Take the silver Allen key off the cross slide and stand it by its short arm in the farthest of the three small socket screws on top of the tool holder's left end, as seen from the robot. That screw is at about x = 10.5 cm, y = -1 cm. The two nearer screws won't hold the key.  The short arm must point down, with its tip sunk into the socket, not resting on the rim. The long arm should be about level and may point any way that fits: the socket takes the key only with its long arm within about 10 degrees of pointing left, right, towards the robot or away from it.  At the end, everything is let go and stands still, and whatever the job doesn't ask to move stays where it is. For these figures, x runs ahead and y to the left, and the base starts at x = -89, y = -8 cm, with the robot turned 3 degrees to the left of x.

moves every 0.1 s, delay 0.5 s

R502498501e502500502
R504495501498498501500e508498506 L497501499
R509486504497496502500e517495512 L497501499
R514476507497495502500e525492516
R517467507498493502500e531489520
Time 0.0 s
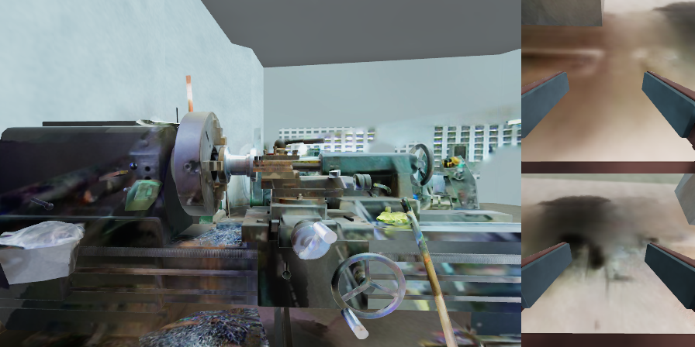C503 R599704409501565576600499500078e604664261 L404718391502569572600500497079e394667244 E500502

R519458505498491502500e537485522
R520449502497489503500e541480524
R519439498498486503500e545475525
R518432492499484502500e546472522
R516429484499483501500e546468520
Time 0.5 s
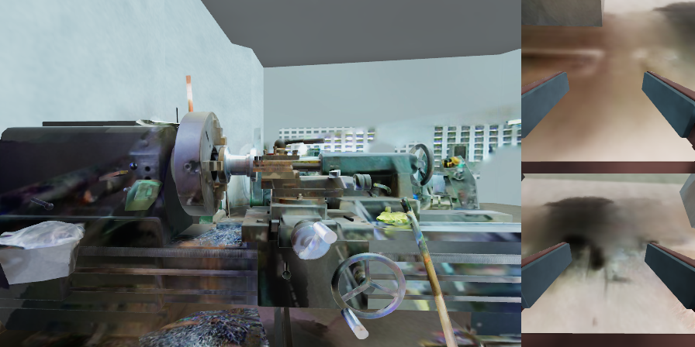C503 R604693411492568573600503508078e614660268 L404718391502569572600500497079e394667244 E500502

R515426476501482500500e545466516
R514426468502480499500e543465511
R513430462502480498500e540464509
R512436458502481497500e535466505
R511444457502482497500e531469502
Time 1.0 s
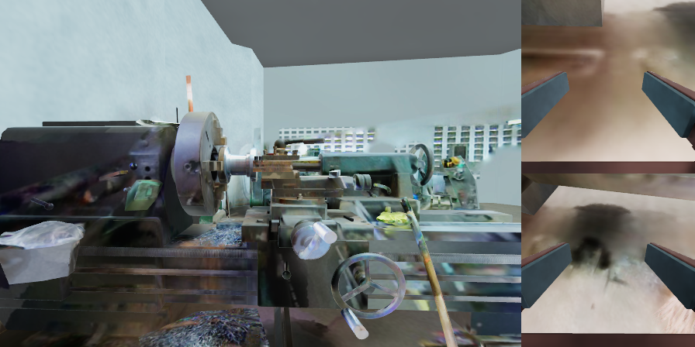C503 R611664408472570566595509532078e635649277 L404718391502569572600500497079e394667244 E500502

R510452458503484497500e526473499
R509463464502487497500e520478497
R507475473501490498500e514484498
R504486484501494498500e508492498
R501497493e502498499
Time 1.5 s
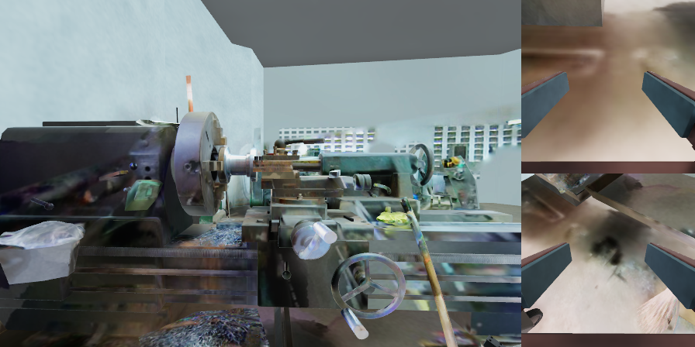C503 R617626388451569553576505564078e656631282 L404718391502569572600500497079e394667244 E500502

R500501498
R499502499
R499502499
hold
hold
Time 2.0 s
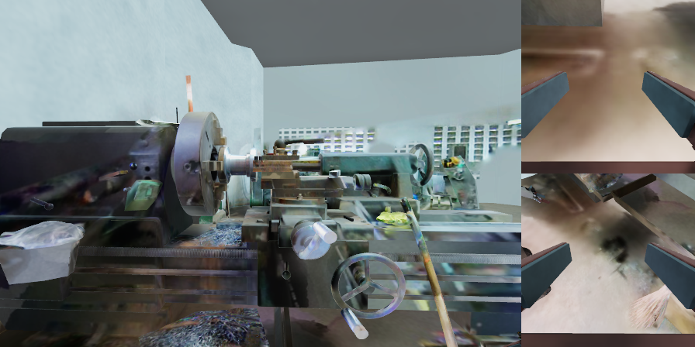C503 R620611374445570546563500577078e664621281 L404718391502569572600500497079e394666244 E500502

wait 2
R500493500e500494500 L500494500e500493500
R500486500e500487500 L500486500e500486500
R499483500e500483499 L500482500e500482500
R499483500e500483499 L500482501e500482500
R500482500e500483499 L500482500e500483500
R500482499e500483500 L500483500e500483500
R500483500e500484499 L500483500e500482500
R500483500e500483499 L500482500e500482500
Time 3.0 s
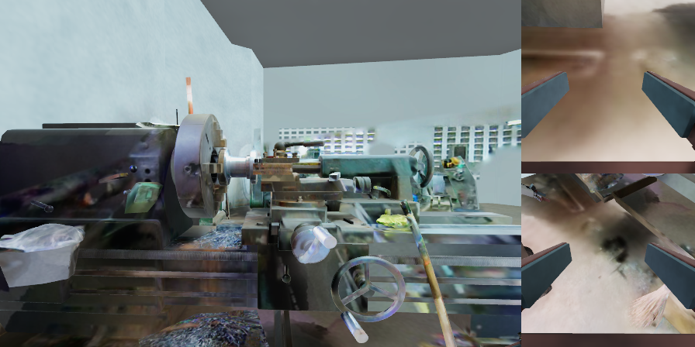C503 R620611374445570545563499578078e664622281 L404719391502569572600500497079e394667244 E500502

R500482500e500483499 L500482500e500482500
R500482500e500483500 L500482500e500482500
R500483500e500484499 L500482500e500483500
R500483500e500484499 L500483500e500483500
R500483500e500483499 L500483500e500482500
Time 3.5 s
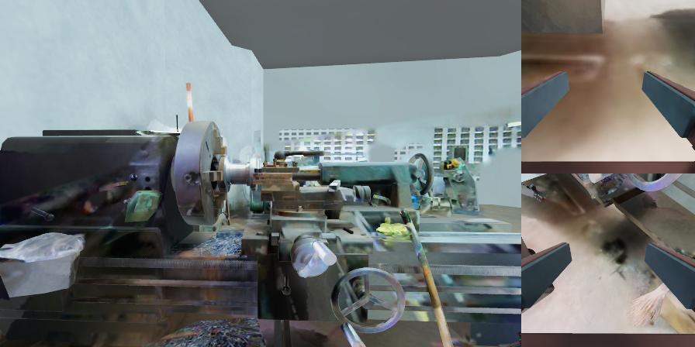C503 R620611374445570545563499578078e664622281 L404718391502569572600500497079e394667244 E500502

R500482500e500483499 L500482500e500482500
R500482499e500483500 L500482500e500482500
R500483500e500484499 L500483500e500482500
R499483500e500483499 L500482500e500482500
R499482500e500483500 L500482500e500483500
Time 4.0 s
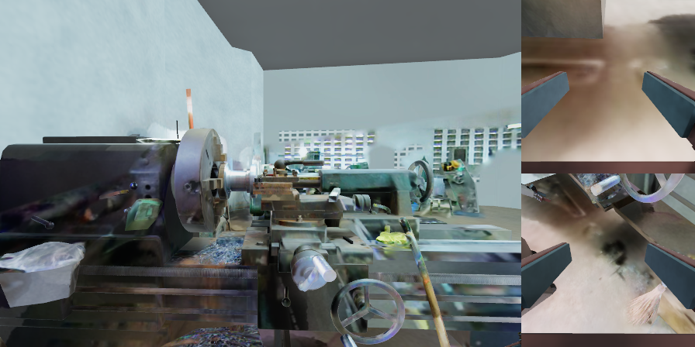C503 R620611374445570545563499578078e664622281 L404719391502569572600500497079e394667244 E500502

R500482500e500483500 L500483500e500483500
R500483500e500483499 L500483500e500482500
R500482500e500483499 L500482500e500482500
R500482500e500483500 L500482500e500482500
R500483500e500483499 L500482500e500482500
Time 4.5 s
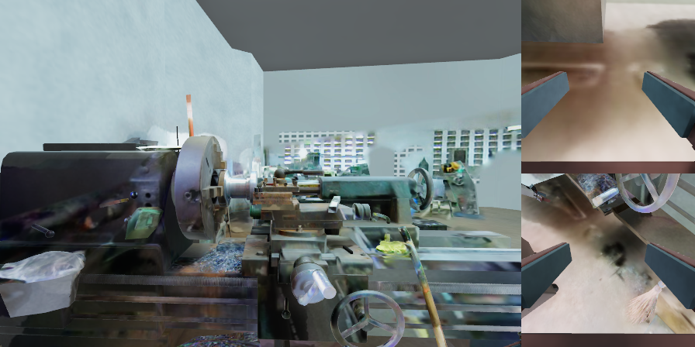C503 R620611374445570545563499578078e664622281 L404719391502569572600500497079e394667244 E500502

R500483500e500483499 L500482500e500482500
R500482499e500483500 L500483500e500483500
R500482500e500483500 L500483500e500483500
R500483500e500483499 L500482500e500482500
R500483500e499483499 L500482500e500482500
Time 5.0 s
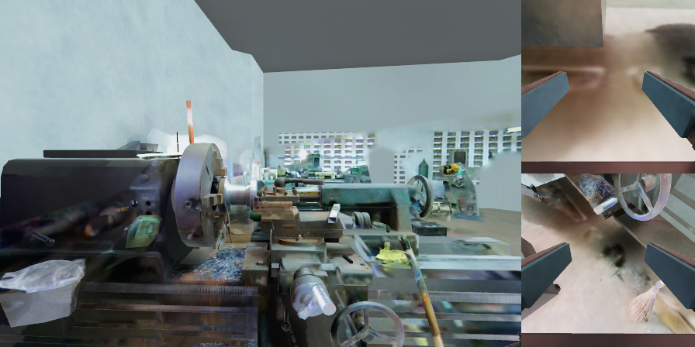C503 R620611374445570545563499578078e664622281 L404719391502569572600500497079e394667244 E500502

R500482500e499483500 L500482500e500482500
R500482500e500483500 L500482500e500483500
R500483500e500483499 L500483500e500483500
R499483499e500483499 L500483500e500482500
R499482500e500483499 L500482500e500482500
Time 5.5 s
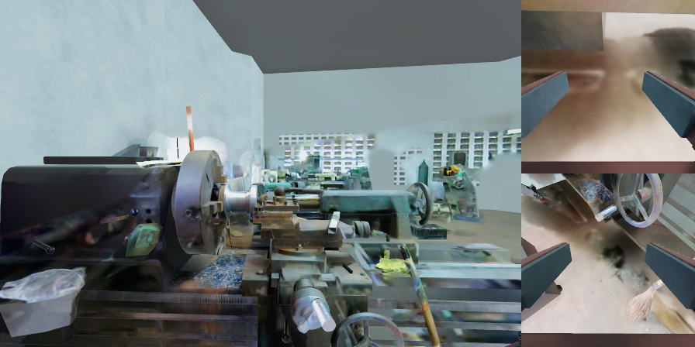C503 R620611374445570545563499578078e664622281 L404719391502569572600500497079e394667244 E500502

R500482500e500483500 L500482500e500482500
R500482500e500483499 L500482500e500482500
R500483500e500483499 L500483499e500483500
R500483500e500484499 L500482500e500483500
R500482500e499483500 L500482500e500482500
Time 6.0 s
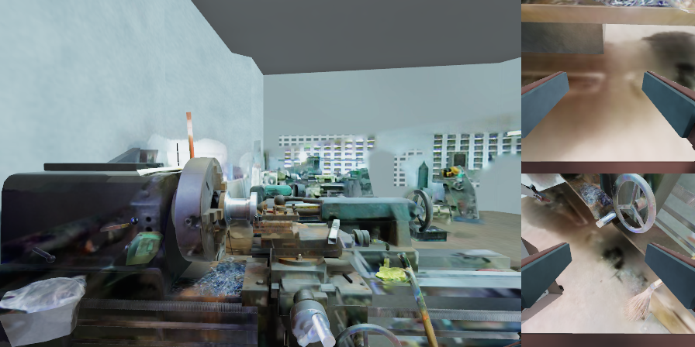C503 R620611374445570545563499578078e664622281 L403719391502569572600500498079e394667244 E500502

R500482500e499483499 L500482500e500482500
R500483500e500483499 L500483500e500482500
R500483500e500483499 L500483500e500483500
R500482500e500483499 L500482500e500483500
R500482499e500483499 L500482500e500482500
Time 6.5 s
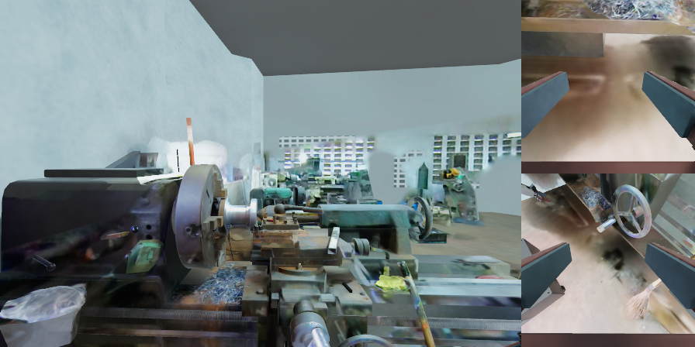C503 R620611374445570545563500578078e664622281 L403719391502569572600500498079e394667244 E500502

R499483500e500483499 L500482500e500482500
R499483500e500483500 L500483500e500483500
R500482500e500483500 L500482500e500483500
R500482500e500483499 L500482500e500482500
R500483500e499483499 L500483500e500482500
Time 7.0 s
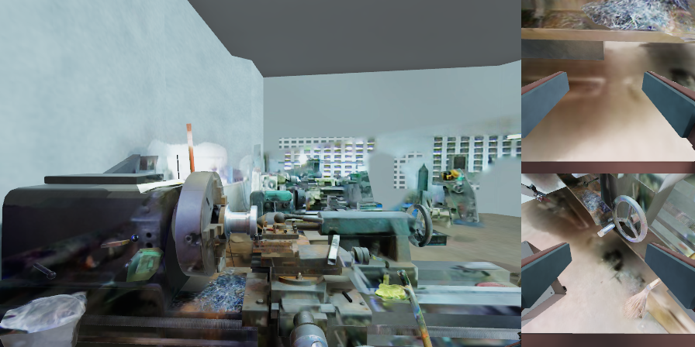C503 R620611374445570545563499578078e664622281 L403719391502569572600500498079e394667244 E500502

R500483500e499484499 L500483500e500482500
R500482499e500483499 L500482500e500483500
R500482499e500483499 L500482500e500483500
R500483500e500483500 L500483500e500482500
R500483500e500483500 L500482500e500482500
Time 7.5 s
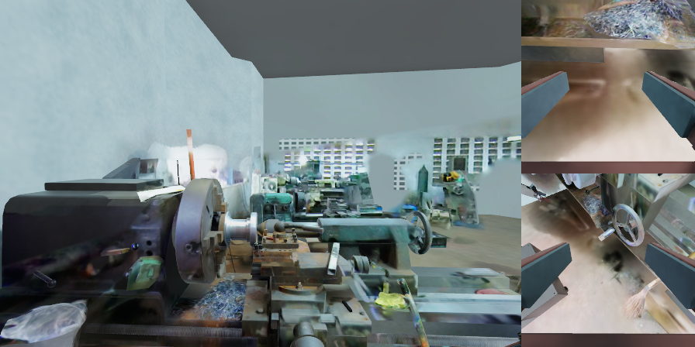C503 R620611374445570545563500578078e664622281 L403719391502569572600500498079e394667244 E500502

R500482500e500483500 L500482500e500482500
R500482500e500483500 L500482500e500482500
R500483500e500483499 L500482500e500482500
R500483500e500483499 L500483500e500482500
R500488500e500489500 L500488500e500489500
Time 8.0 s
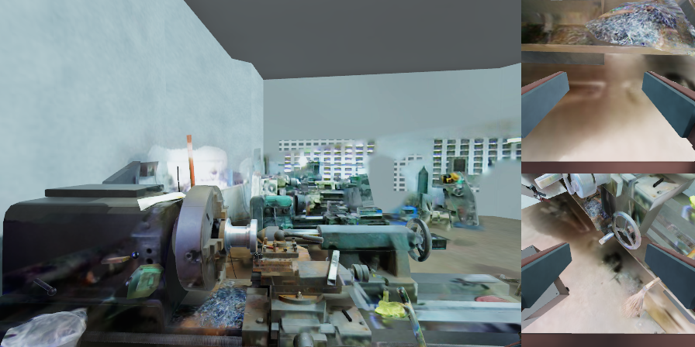C503 R620611374445570545563499578078e664622281 L403719391502569572600500498079e394667244 E500502

R500495500e500496500 L500495500e500496500
Re500500499 Le500499499
Re500500499 Le499499499
Re500500499 Le499499499
Re500500499 Le500499499
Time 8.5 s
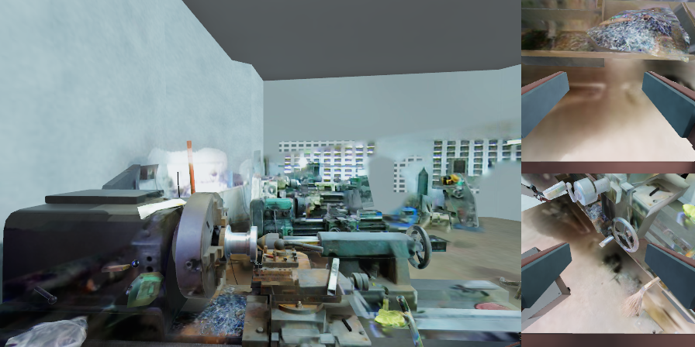C503 R620611374445570545563500578078e664622281 L403719391502569572600500498079e394667244 E500502

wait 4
R499493500e500493499 L500492500e500492500
R500486500e500486499 L500486500e500485500
R500482500e500483500 L500482500e500483500
R500482500e500483500 L500482500e500483500
R500482500e500483499 L500483500e500482500
R500482500e500483499 L500483500e500482500
R500482500e500483499 L500482500e500482500
R500483500e500483499 L500482500e500482500
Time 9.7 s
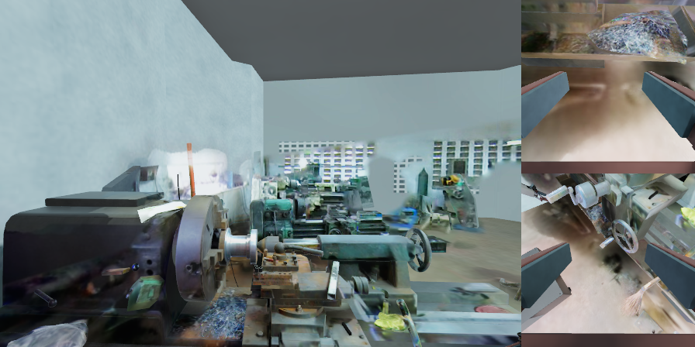C503 R619611373444570545563500578078e664622281 L403719391502569572600500498079e394667244 E500502

R500483500e500483499 L500482499e500483500
R500482500e500483500 L500482500e500483500
R500482500e500483500 L500483500e500482500
R500483500e500483499 L500483500e500482500
R500483500e500483499 L500482500e500482500
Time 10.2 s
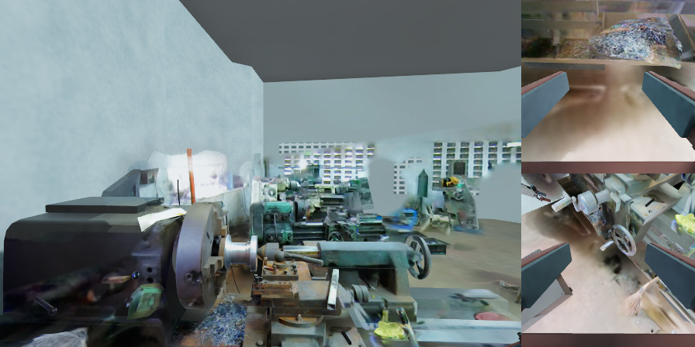C503 R620611373444570545563500578078e664622281 L403718391502569572600500498079e394667244 E500502

R500482500e500483500 L500482500e500482500
R500482500e500483500 L500483500e500483500
R500490500e500491499 L499490500e500490500
R500497500e500498499 L500497500e500497500
Re500500499 Le500499500
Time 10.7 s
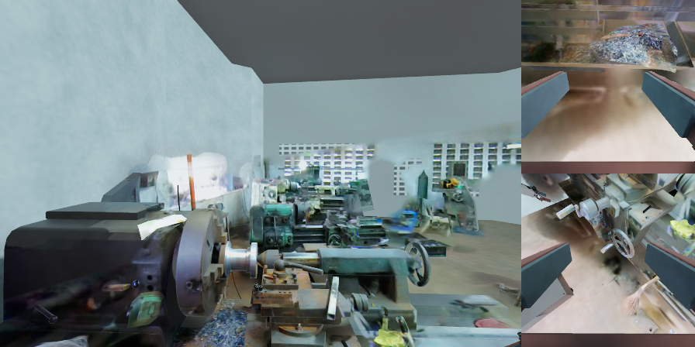C503 R620611373444570545563500578078e665622281 L403718391502569572600500498079e394667244 E500502

Re500500499 Le500499500
Re500500500 Le500500500
hold
hold
hold
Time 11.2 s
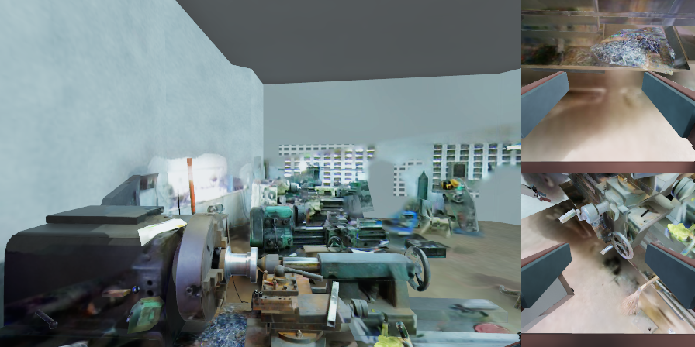C503 R620611373444570545563500578078e665622281 L403718391502569572600500498079e394667244 E497508

hold
E429654
E429654
E475608
E498538
E500506
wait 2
B503496503
B507493506
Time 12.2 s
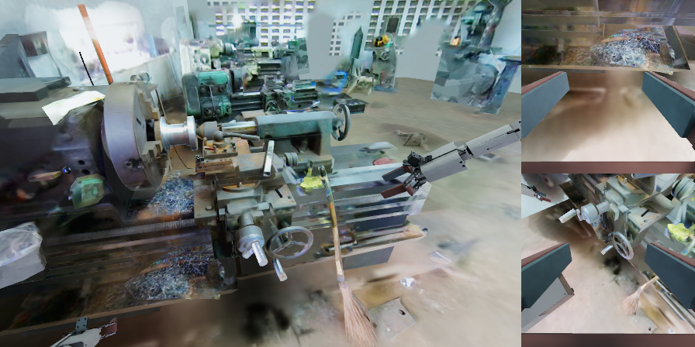C533 R583605393435570530541500591078e649615315 L369712355484569571597500523079e397661211 E486532

B510489509
B512487511
B513486512
B513485512
B514485513
B514485513
B514485513
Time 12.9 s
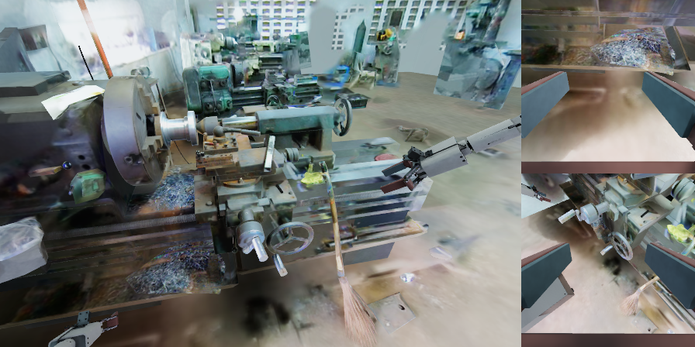C534 R583605393435570530541500591078e649615315 L369712355484569571597500523079e397661211 E486533

B514486513
B513486512
B513486512
B513485512
B513485513
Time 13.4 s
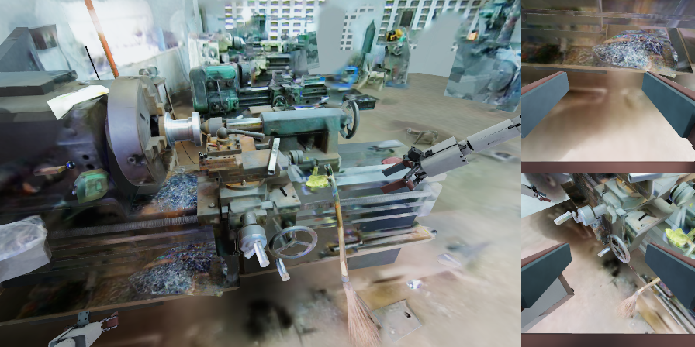C534 R583605393435570530541500591078e649615315 L369712355484569571597500523079e397661211 E486533

B513485513
B514485513
B514486513
B514486513
B513486512
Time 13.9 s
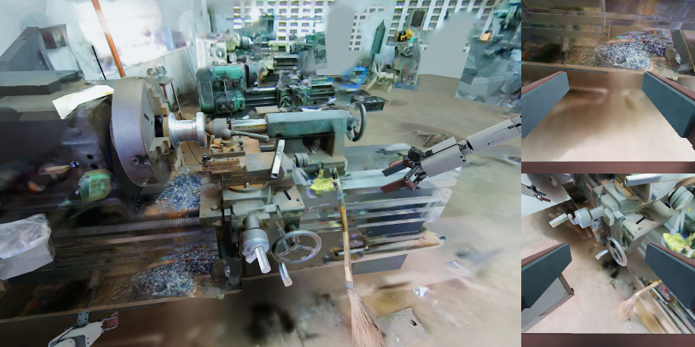C534 R583605393435570530541500591078e649615315 L369712355484569571597500523079e397661211 E486533

B513485513
B513485512
B513485513
B514485513
B514485513
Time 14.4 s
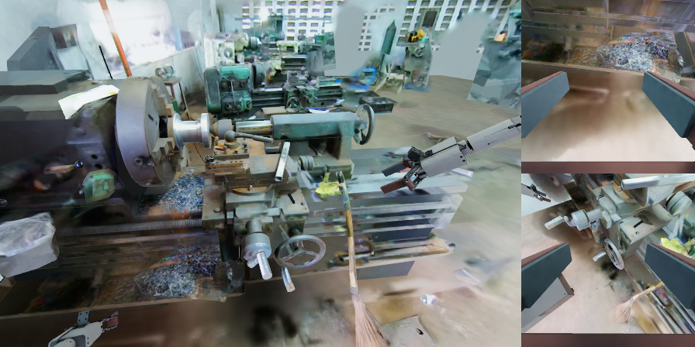C534 R583605393435570530541500591078e650615315 L369712355484569571597500523079e397661211 E486533

B514485513
B513485513
B513486513
B513486512
B513486512
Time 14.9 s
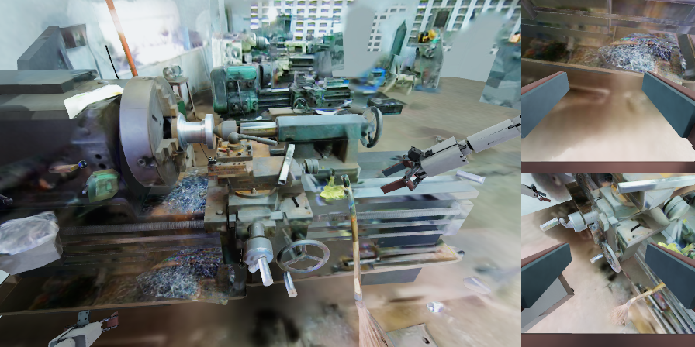C534 R583605393435570530541500591078e649615315 L369712355484569571597500523079e397661211 E486533

B513485512
B513485513
B513485513
B514485513
B514485513
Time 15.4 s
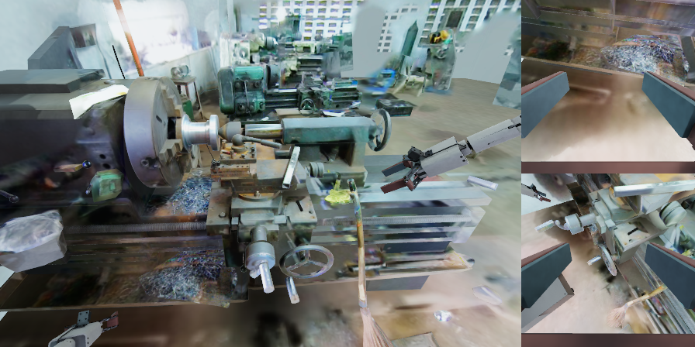C534 R583605393435570530541500591078e649615315 L369712355484569571597500523079e397661211 E486533

B514485513
B513485513
B513485512
B513485513
B513485513
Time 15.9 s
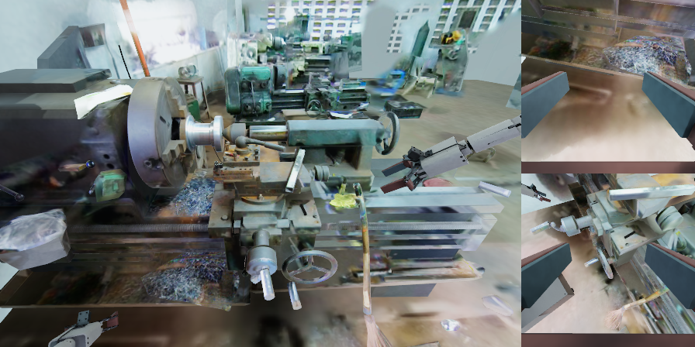C534 R583605393435570530541500591078e649615315 L369712355484569571597500523079e397661211 E486533

B513485513
B513486513
B513486513
B513486512
B513485512
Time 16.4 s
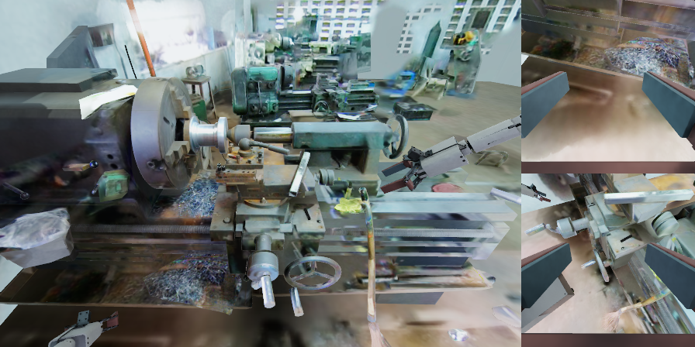C534 R583605393435570530541500591078e649615315 L369712355484569571597500523079e397661211 E486533

B514485513
B514485513
B514485513
B513485513
B513485513
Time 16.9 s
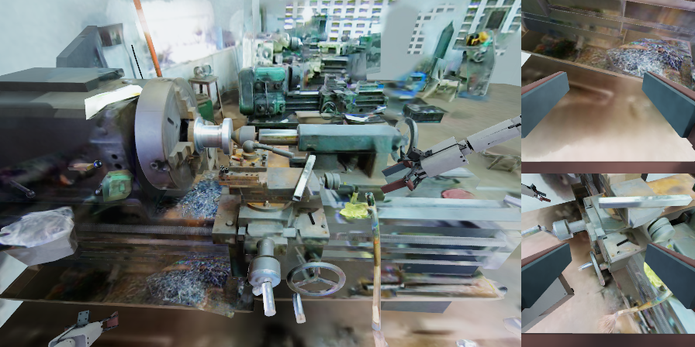C534 R583605392435570530541500591078e649615315 L369712355484569571597500523079e397661211 E486533

B513485512
B513485512
B513485512
B513485512
B513485513
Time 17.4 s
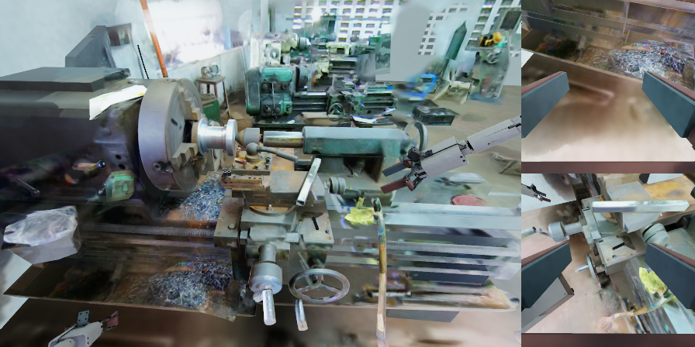C534 R583605392435570530541500591078e649615315 L369712355484569571597500523079e397661211 E486533

B513485513
B513485513
B513485513
B513485513
B513485513
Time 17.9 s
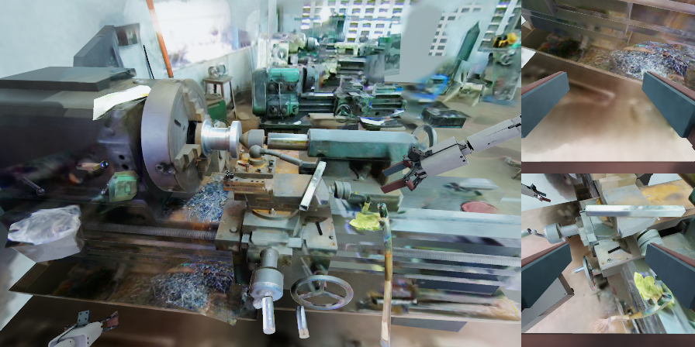C534 R583605392435570530541500591078e649615315 L369712355484569571597500523079e397661211 E486533

B513485512
B513485512
B513485512
B513485513
B513485513
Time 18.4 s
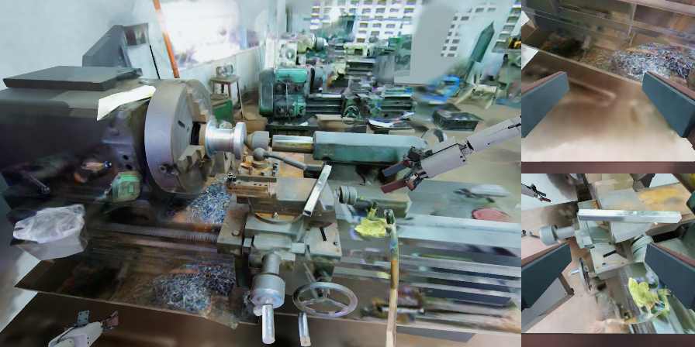C534 R583605392435570530541500591078e649615315 L369712355484569571597500523079e397661211 E486533

B513485513
B513485513
B513485512
B513485513
B513485512
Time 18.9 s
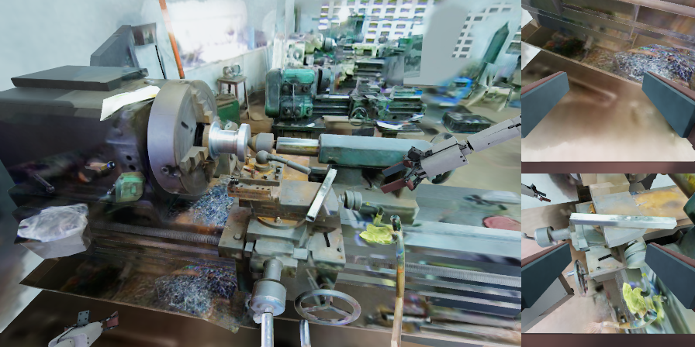C534 R583605392435570530541500591078e649615315 L369712355484569571597500523079e397661211 E486533

B513485513
B513485513
B513485513
B513485513
B513485513
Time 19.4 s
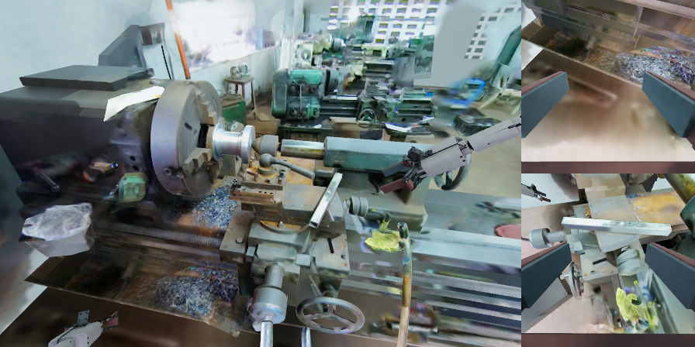C534 R583605392435570530541500591078e649615315 L369712355484569571597500523079e397661211 E486533

B513485513
B513485512
B513485512
B513485512
B513485513
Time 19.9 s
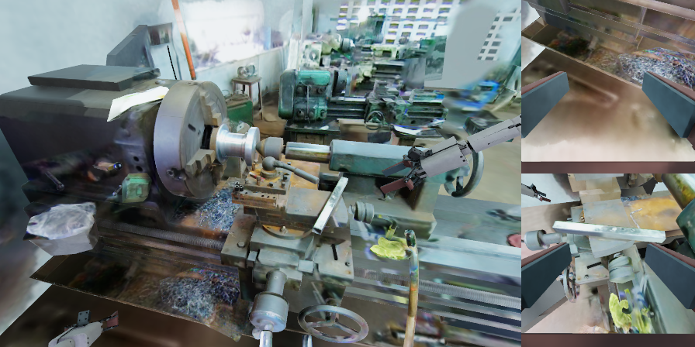C534 R583605392435570530541500591078e649615315 L369712355484569571597500523079e397661211 E486533

B513485513
B513485513
B513485513
B513485513
B513485513
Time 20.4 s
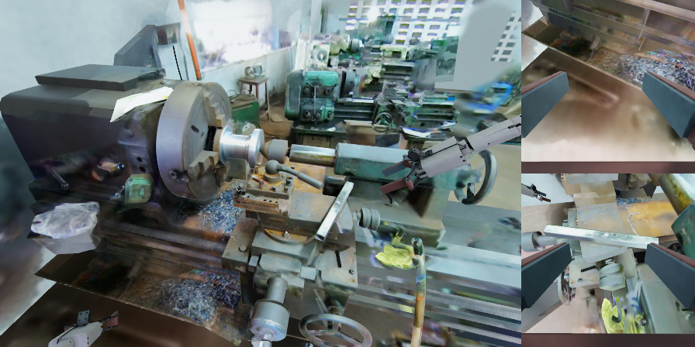C534 R583605392435570530541500591078e649615315 L369712355484569571597500523079e397661211 E486533

B513485513
B513485512
B513485512
B513485512
B513485513
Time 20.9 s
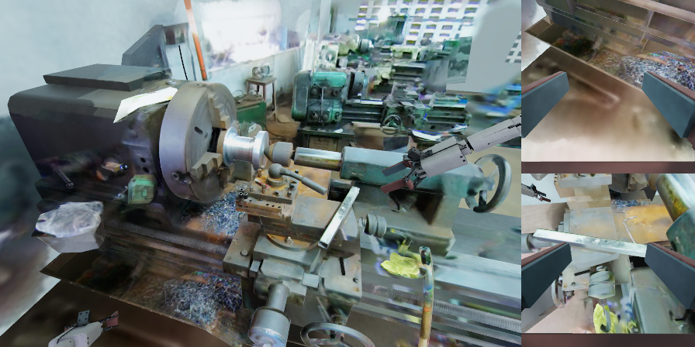C534 R583605392435570530541500591078e649615315 L369712355484569571597500523079e397661211 E486533

B513485513
B513485513
B512485513
B512485513
B512485513
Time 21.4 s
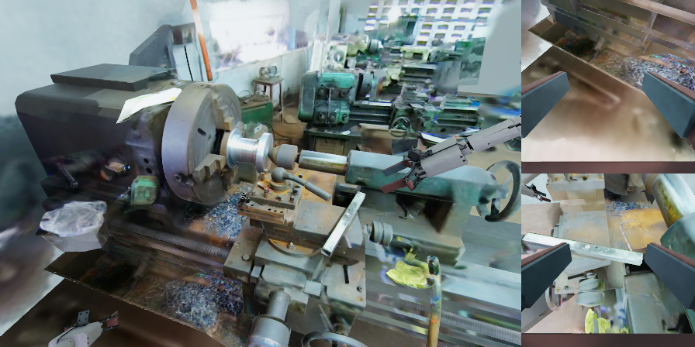C534 R583605392435570530541500591078e649615315 L369712355484569571597500523079e397661211 E486533

B513485513
B513485513
B513484512
B513484512
B509488509
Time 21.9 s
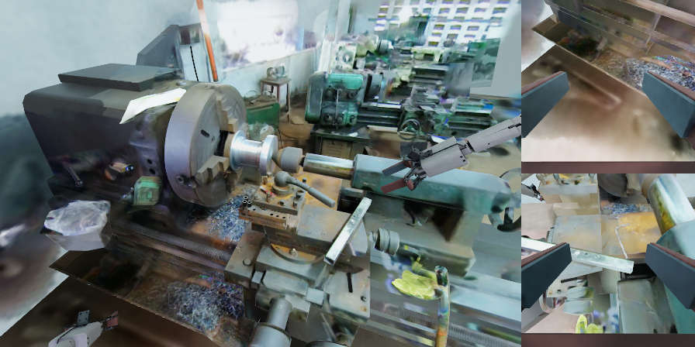C534 R583605392435570530541500591078e649615315 L369712355484569571597500523079e397661211 E486533

B506492506
B503496503
hold
hold
hold
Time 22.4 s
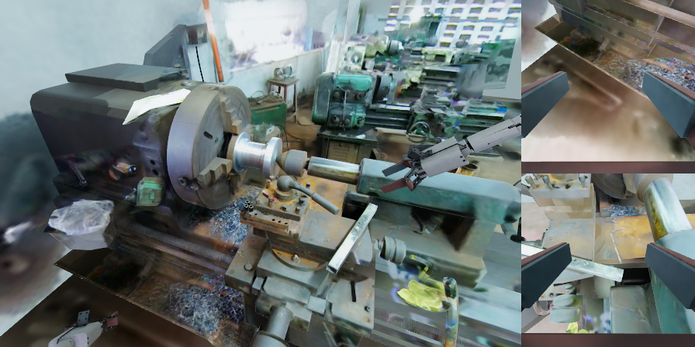C534 R583605392435570530541500591078e649615314 L369712355484569571597500523079e397661211 E486533

R493505503499499498479
R486510505499498496479
R478515508499498494466
R473520510498497492479
R467525511497495491472
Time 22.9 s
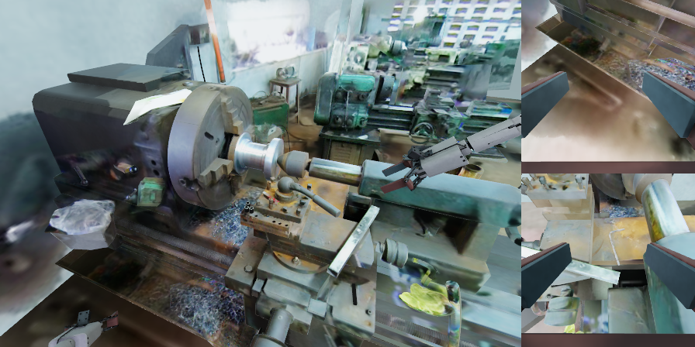C534 R583605392435570530541500591078e649615315 L369712355484569571597500523079e397661211 E486533

R465528512497495490483
R467530513496495488491
R470533514496494487500
R474535515496494486500
R479538514495494485500e459496522
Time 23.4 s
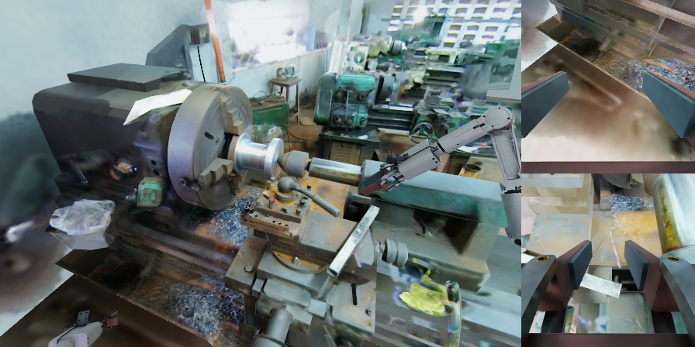C534 R571615397443579524537498593031e640615323 L369712355484569571597500523079e397661211 E486533

R484534512495494486500e460498518
R486531511496495488500
R490526510497496490500
R493521507497496491500
R495515505498497493500e477500506
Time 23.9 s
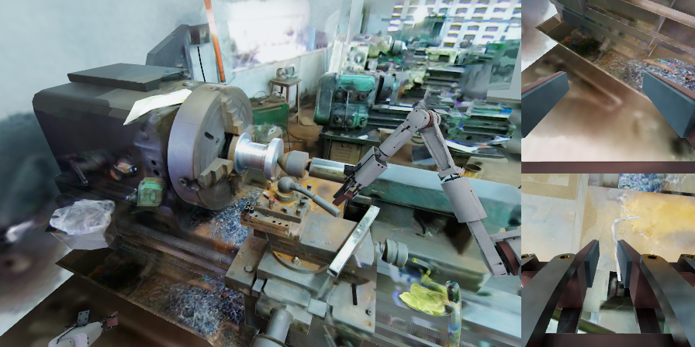C534 R558633405461591514528497596021e626612335 L369712355484569571597500523079e397661211 E486533

R496510504498499496500e479503502
R495504501
hold
hold
hold
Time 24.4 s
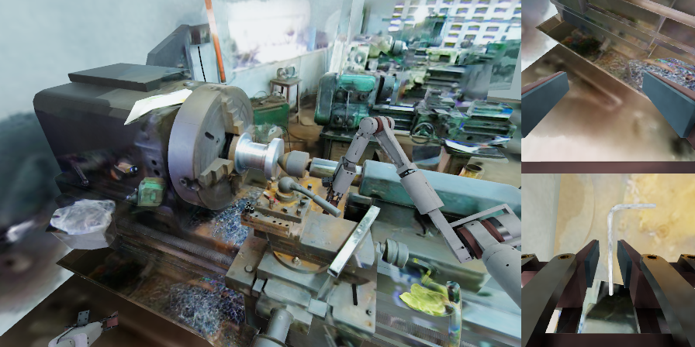C534 R554648411482598505519498598021e611610342 L369712355484569571597500523079e397661211 E486533

R500503500
R500507500500499500500
R500509499
R500510499e493510495
R500509499e491510495
R497507499
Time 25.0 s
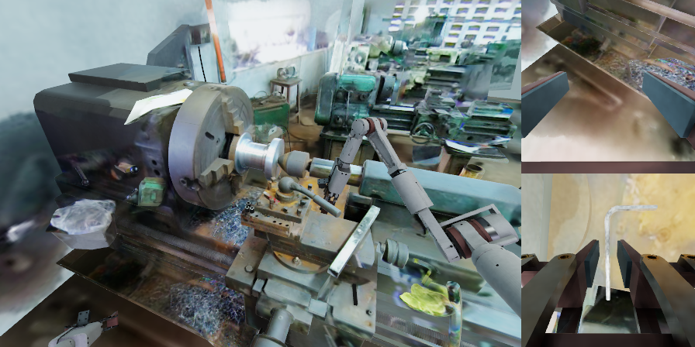C534 R553650411483598503519500598021e606611342 L369712355484569571597500523079e397661211 E486533

R499506500
R500505500
R500504500
R500503500e493506497
R500502500e491506497
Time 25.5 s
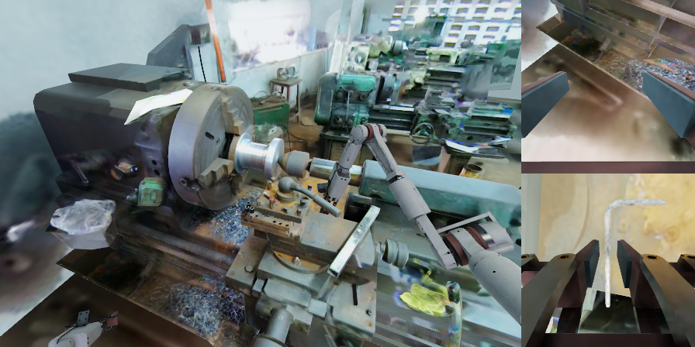C534 R553654411483598503518500598021e604615341 L369712355484569571597500523079e397661211 E486533

R498501499
R500500499500499500478
R500500500500499500478
R500500500500500500489
R500499500500500500493
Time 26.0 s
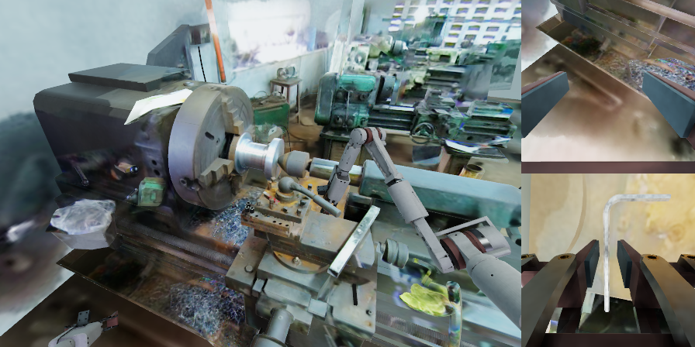C534 R553657411483598504518499598021e603617340 L369712355484569571597500523079e397661211 E486533

R500500500500500500493
R500500500500500500493
hold
hold
hold
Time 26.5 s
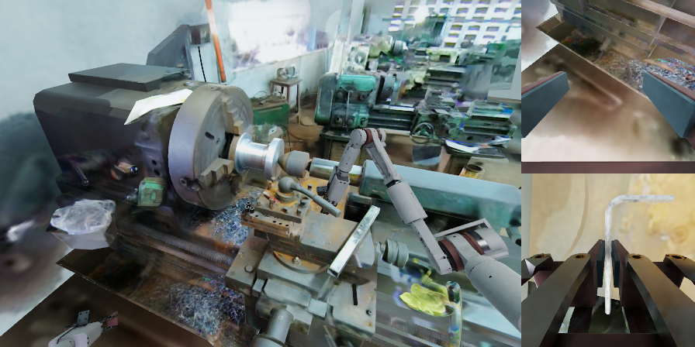C534 R553657411483598503517500599007e603617339 L369712355484569571597500523079e397661211 E486533

hold
R498490499502499504493
R497480499503497508493
R497471498504495512493
R495463497505493515493
R492457500505496518493
R489453502504499519493e499501498
R486454505502503518493e492500501
R481454508500507519493
R479455510498510518493
R479457511497513517493
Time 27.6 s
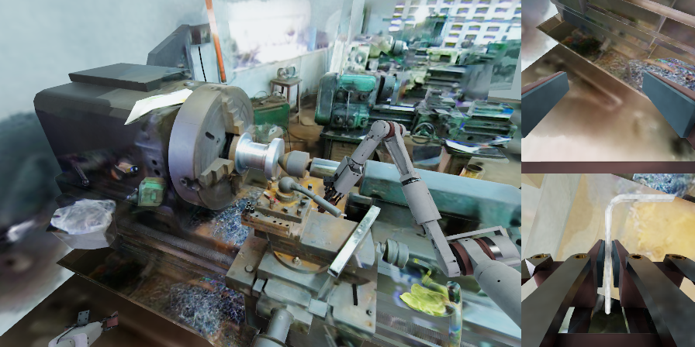C534 R549643410462592507509496600007e606618338 L369712355484569571597500523079e397661211 E486533

R477458512497514517493
R476459512496514516493
R474459510494514516493
R472460509493514517493
R470462505492513516493
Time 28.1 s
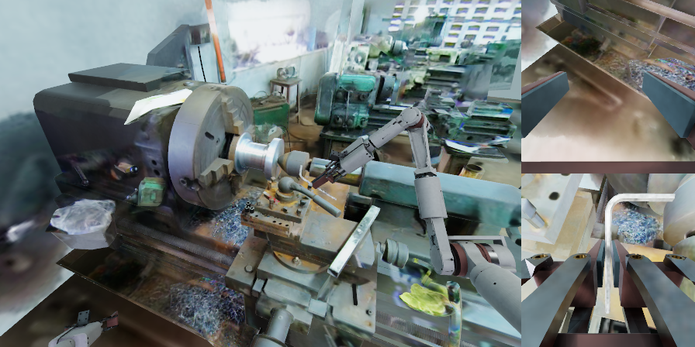C534 R541618413434574515523500597007e603618338 L369712355484569571597500523079e397661211 E486533

R467464502491512516493
R464467498489511516493
R462469494488510516493
R459474488487508516493
R459479483486507515493
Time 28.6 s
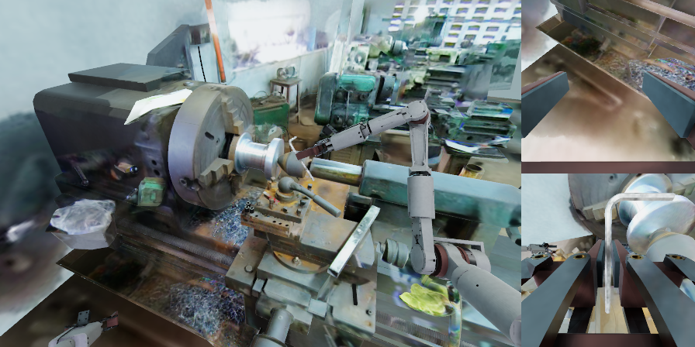C534 R525594420420551531548524584008e590619338 L369712355484569571597500523079e397661211 E486533

R464487477485507515493
R468491472485506516493
R472499467485506516493
R477503464485507516493e476528460
R481509459485507516493e480532452
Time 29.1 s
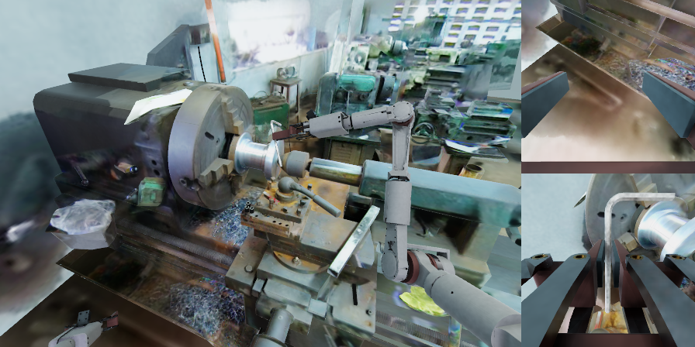C534 R507580417414535537550555567008e575622334 L369712355484569571597500523079e397661211 E486533

R485513456485506515493
R487516456485506515493
R488518456485507516493
R490517461486506514493e501527435
R491517466488505512493e513524443
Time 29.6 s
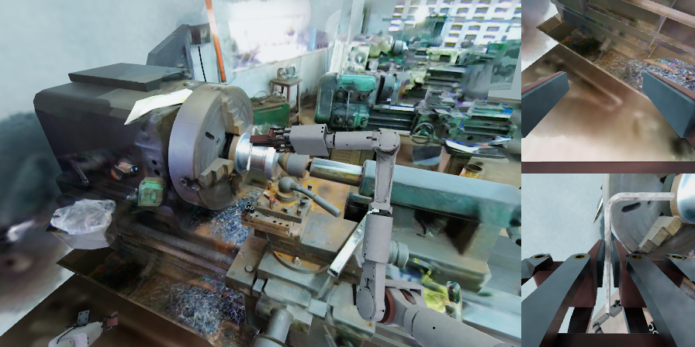C534 R492578398411517542534586537008e558635314 L369712355484569571597500523079e397661211 E486533

R496521476491504509493
R497521483492503509493
R499516490494502506493e518511473
R499512492495501504493e529512489
R500507496
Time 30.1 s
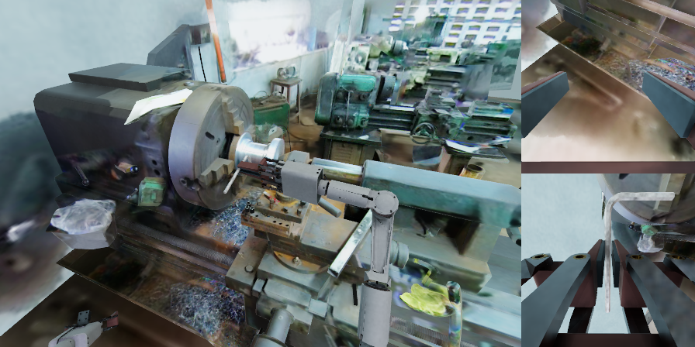C534 R486585379413504550512599512008e551649285 L369712355484569571597500523079e397661211 E486533

R500503498
hold
hold
hold
R500503500
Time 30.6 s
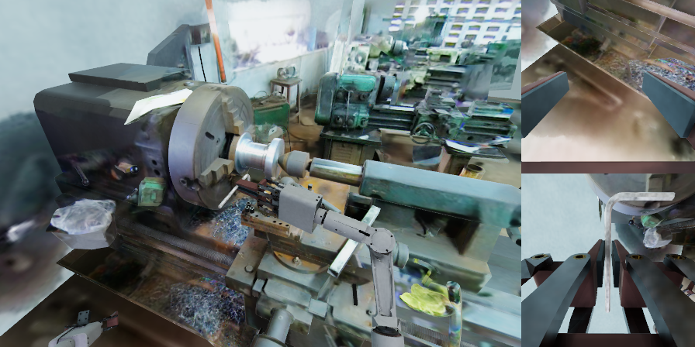C534 R486592372415499553500600500008e557655268 L369712355484569571597500523079e397661211 E486533

R499506499
R499509499e524507501
R499510499e530508503
R500511498
R500507499
R500504500
R500502500e514502504
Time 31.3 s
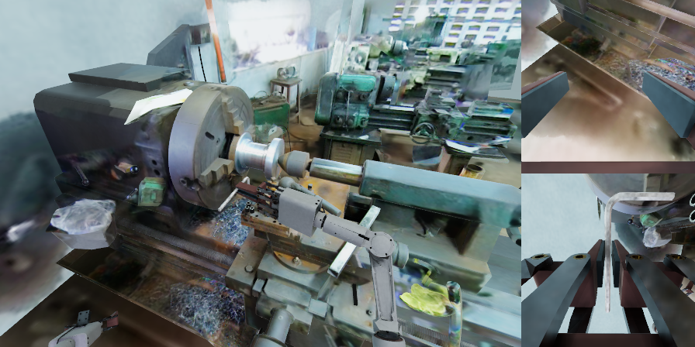C534 R485594371416499553499600501008e559656266 L369712355484569571597500523079e397661211 E486533

Re513502506
hold
hold
hold
hold
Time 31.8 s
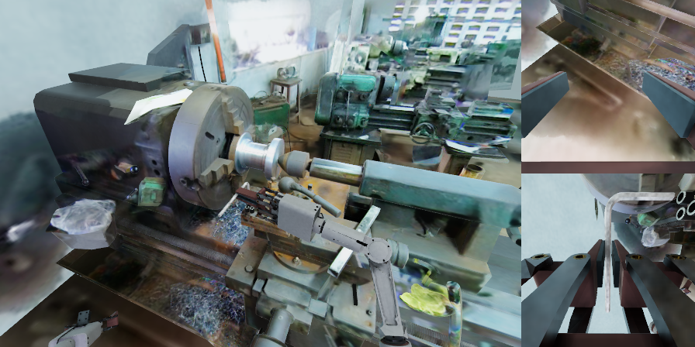C534 R485598371415499553499600500008e567658265 L369712355484569571597500523079e397661211 E486533

hold
R500500499
hold
Re505500503
Re504500503
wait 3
R500501500
R500503500
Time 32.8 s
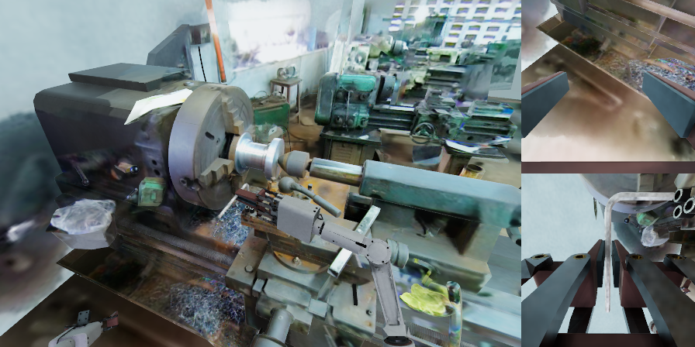C534 R485598371415499553499600500008e570659266 L369712355484569571597500523079e397661211 E486533

R500504500
R500503500
Re506500502
Re506500503
hold
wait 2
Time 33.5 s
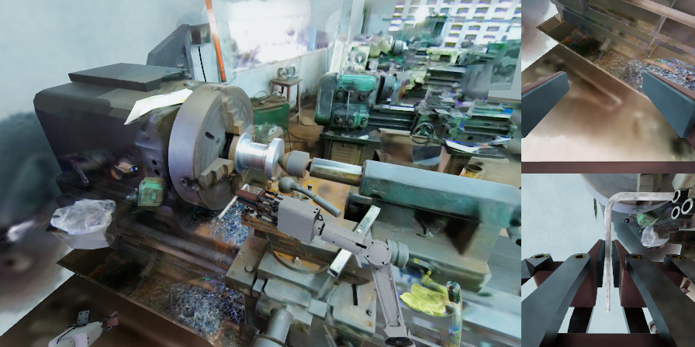C534 R485599371415499553499600501008e571659266 L369712355484569571597500523079e397661211 E486533

R500502500
R500505500
R500506500
R500506500
R500505500
R500505500
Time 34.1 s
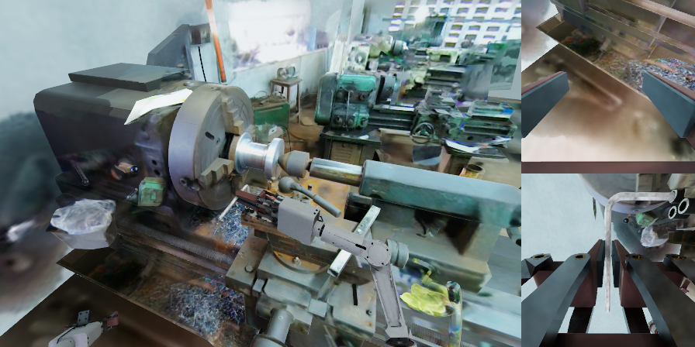C534 R485599371415499553499600501008e573659266 L369712355484569571597500523079e397661211 E486533

R500503500
hold
hold
hold
R500500500500500500527
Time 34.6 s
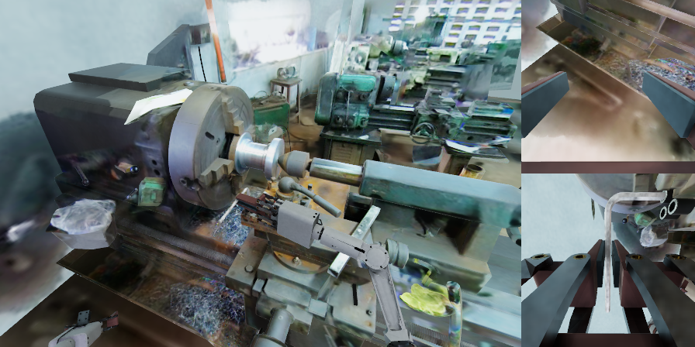C534 R485602371415499553499600501008e574660264 L369712355484569571597500523079e397661211 E486533

R500500500500500500527
R500500500500500500521
R500499500500500500505
hold
hold
hold
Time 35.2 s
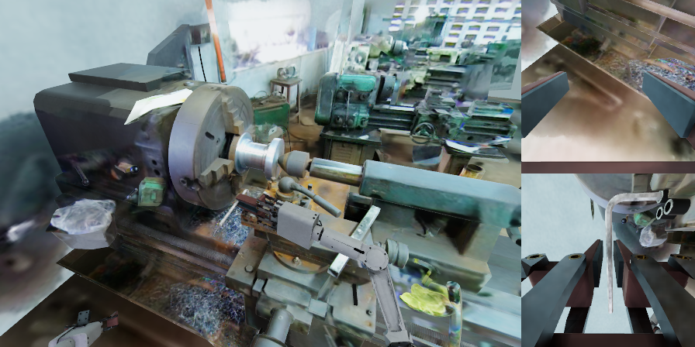C534 R485603371415499553499600501029e574660264 L369712355484569571597500523079e397661211 E486533

R505500497
R511500494
R518497490
R522495486
R520490487
R517486488
R513487491
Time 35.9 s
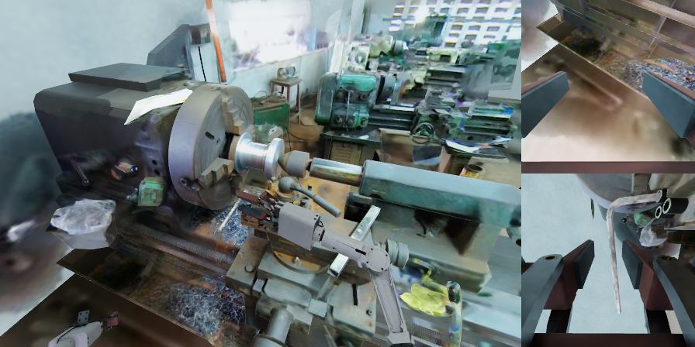C534 R486603370415499553499600501033e575660263 L369712355484569571597500523079e397661211 E486533

R510491494
R505495497
hold
hold
hold
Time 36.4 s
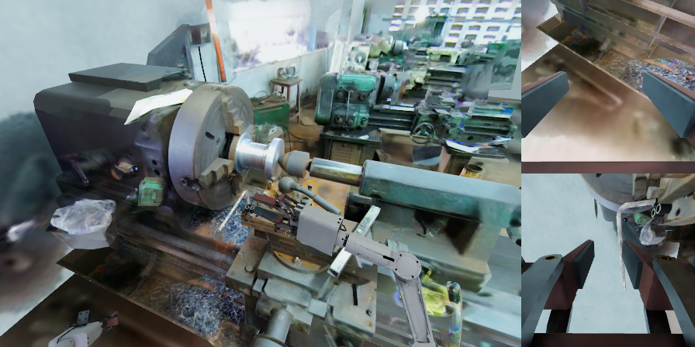C534 R497598363415499553499600501033e581660260 L369712355484569571597500523079e397661211 E486533

hold
hold
hold
hold
hold
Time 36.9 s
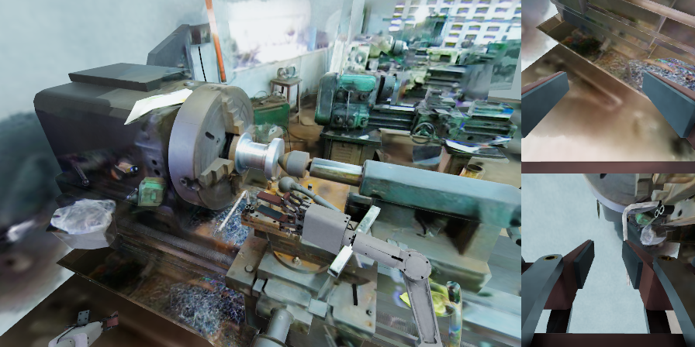C534 R498596362415499553499600501033e582660260 L369712355484569571597500523079e397661211 E486533

hold
hold
hold
hold
hold
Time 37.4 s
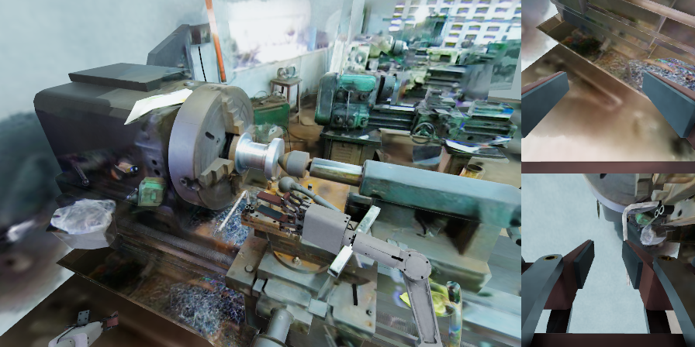C534 R498596362415499553499600501033e582660260 L369712355484569571597500523079e397661211 E486533

done
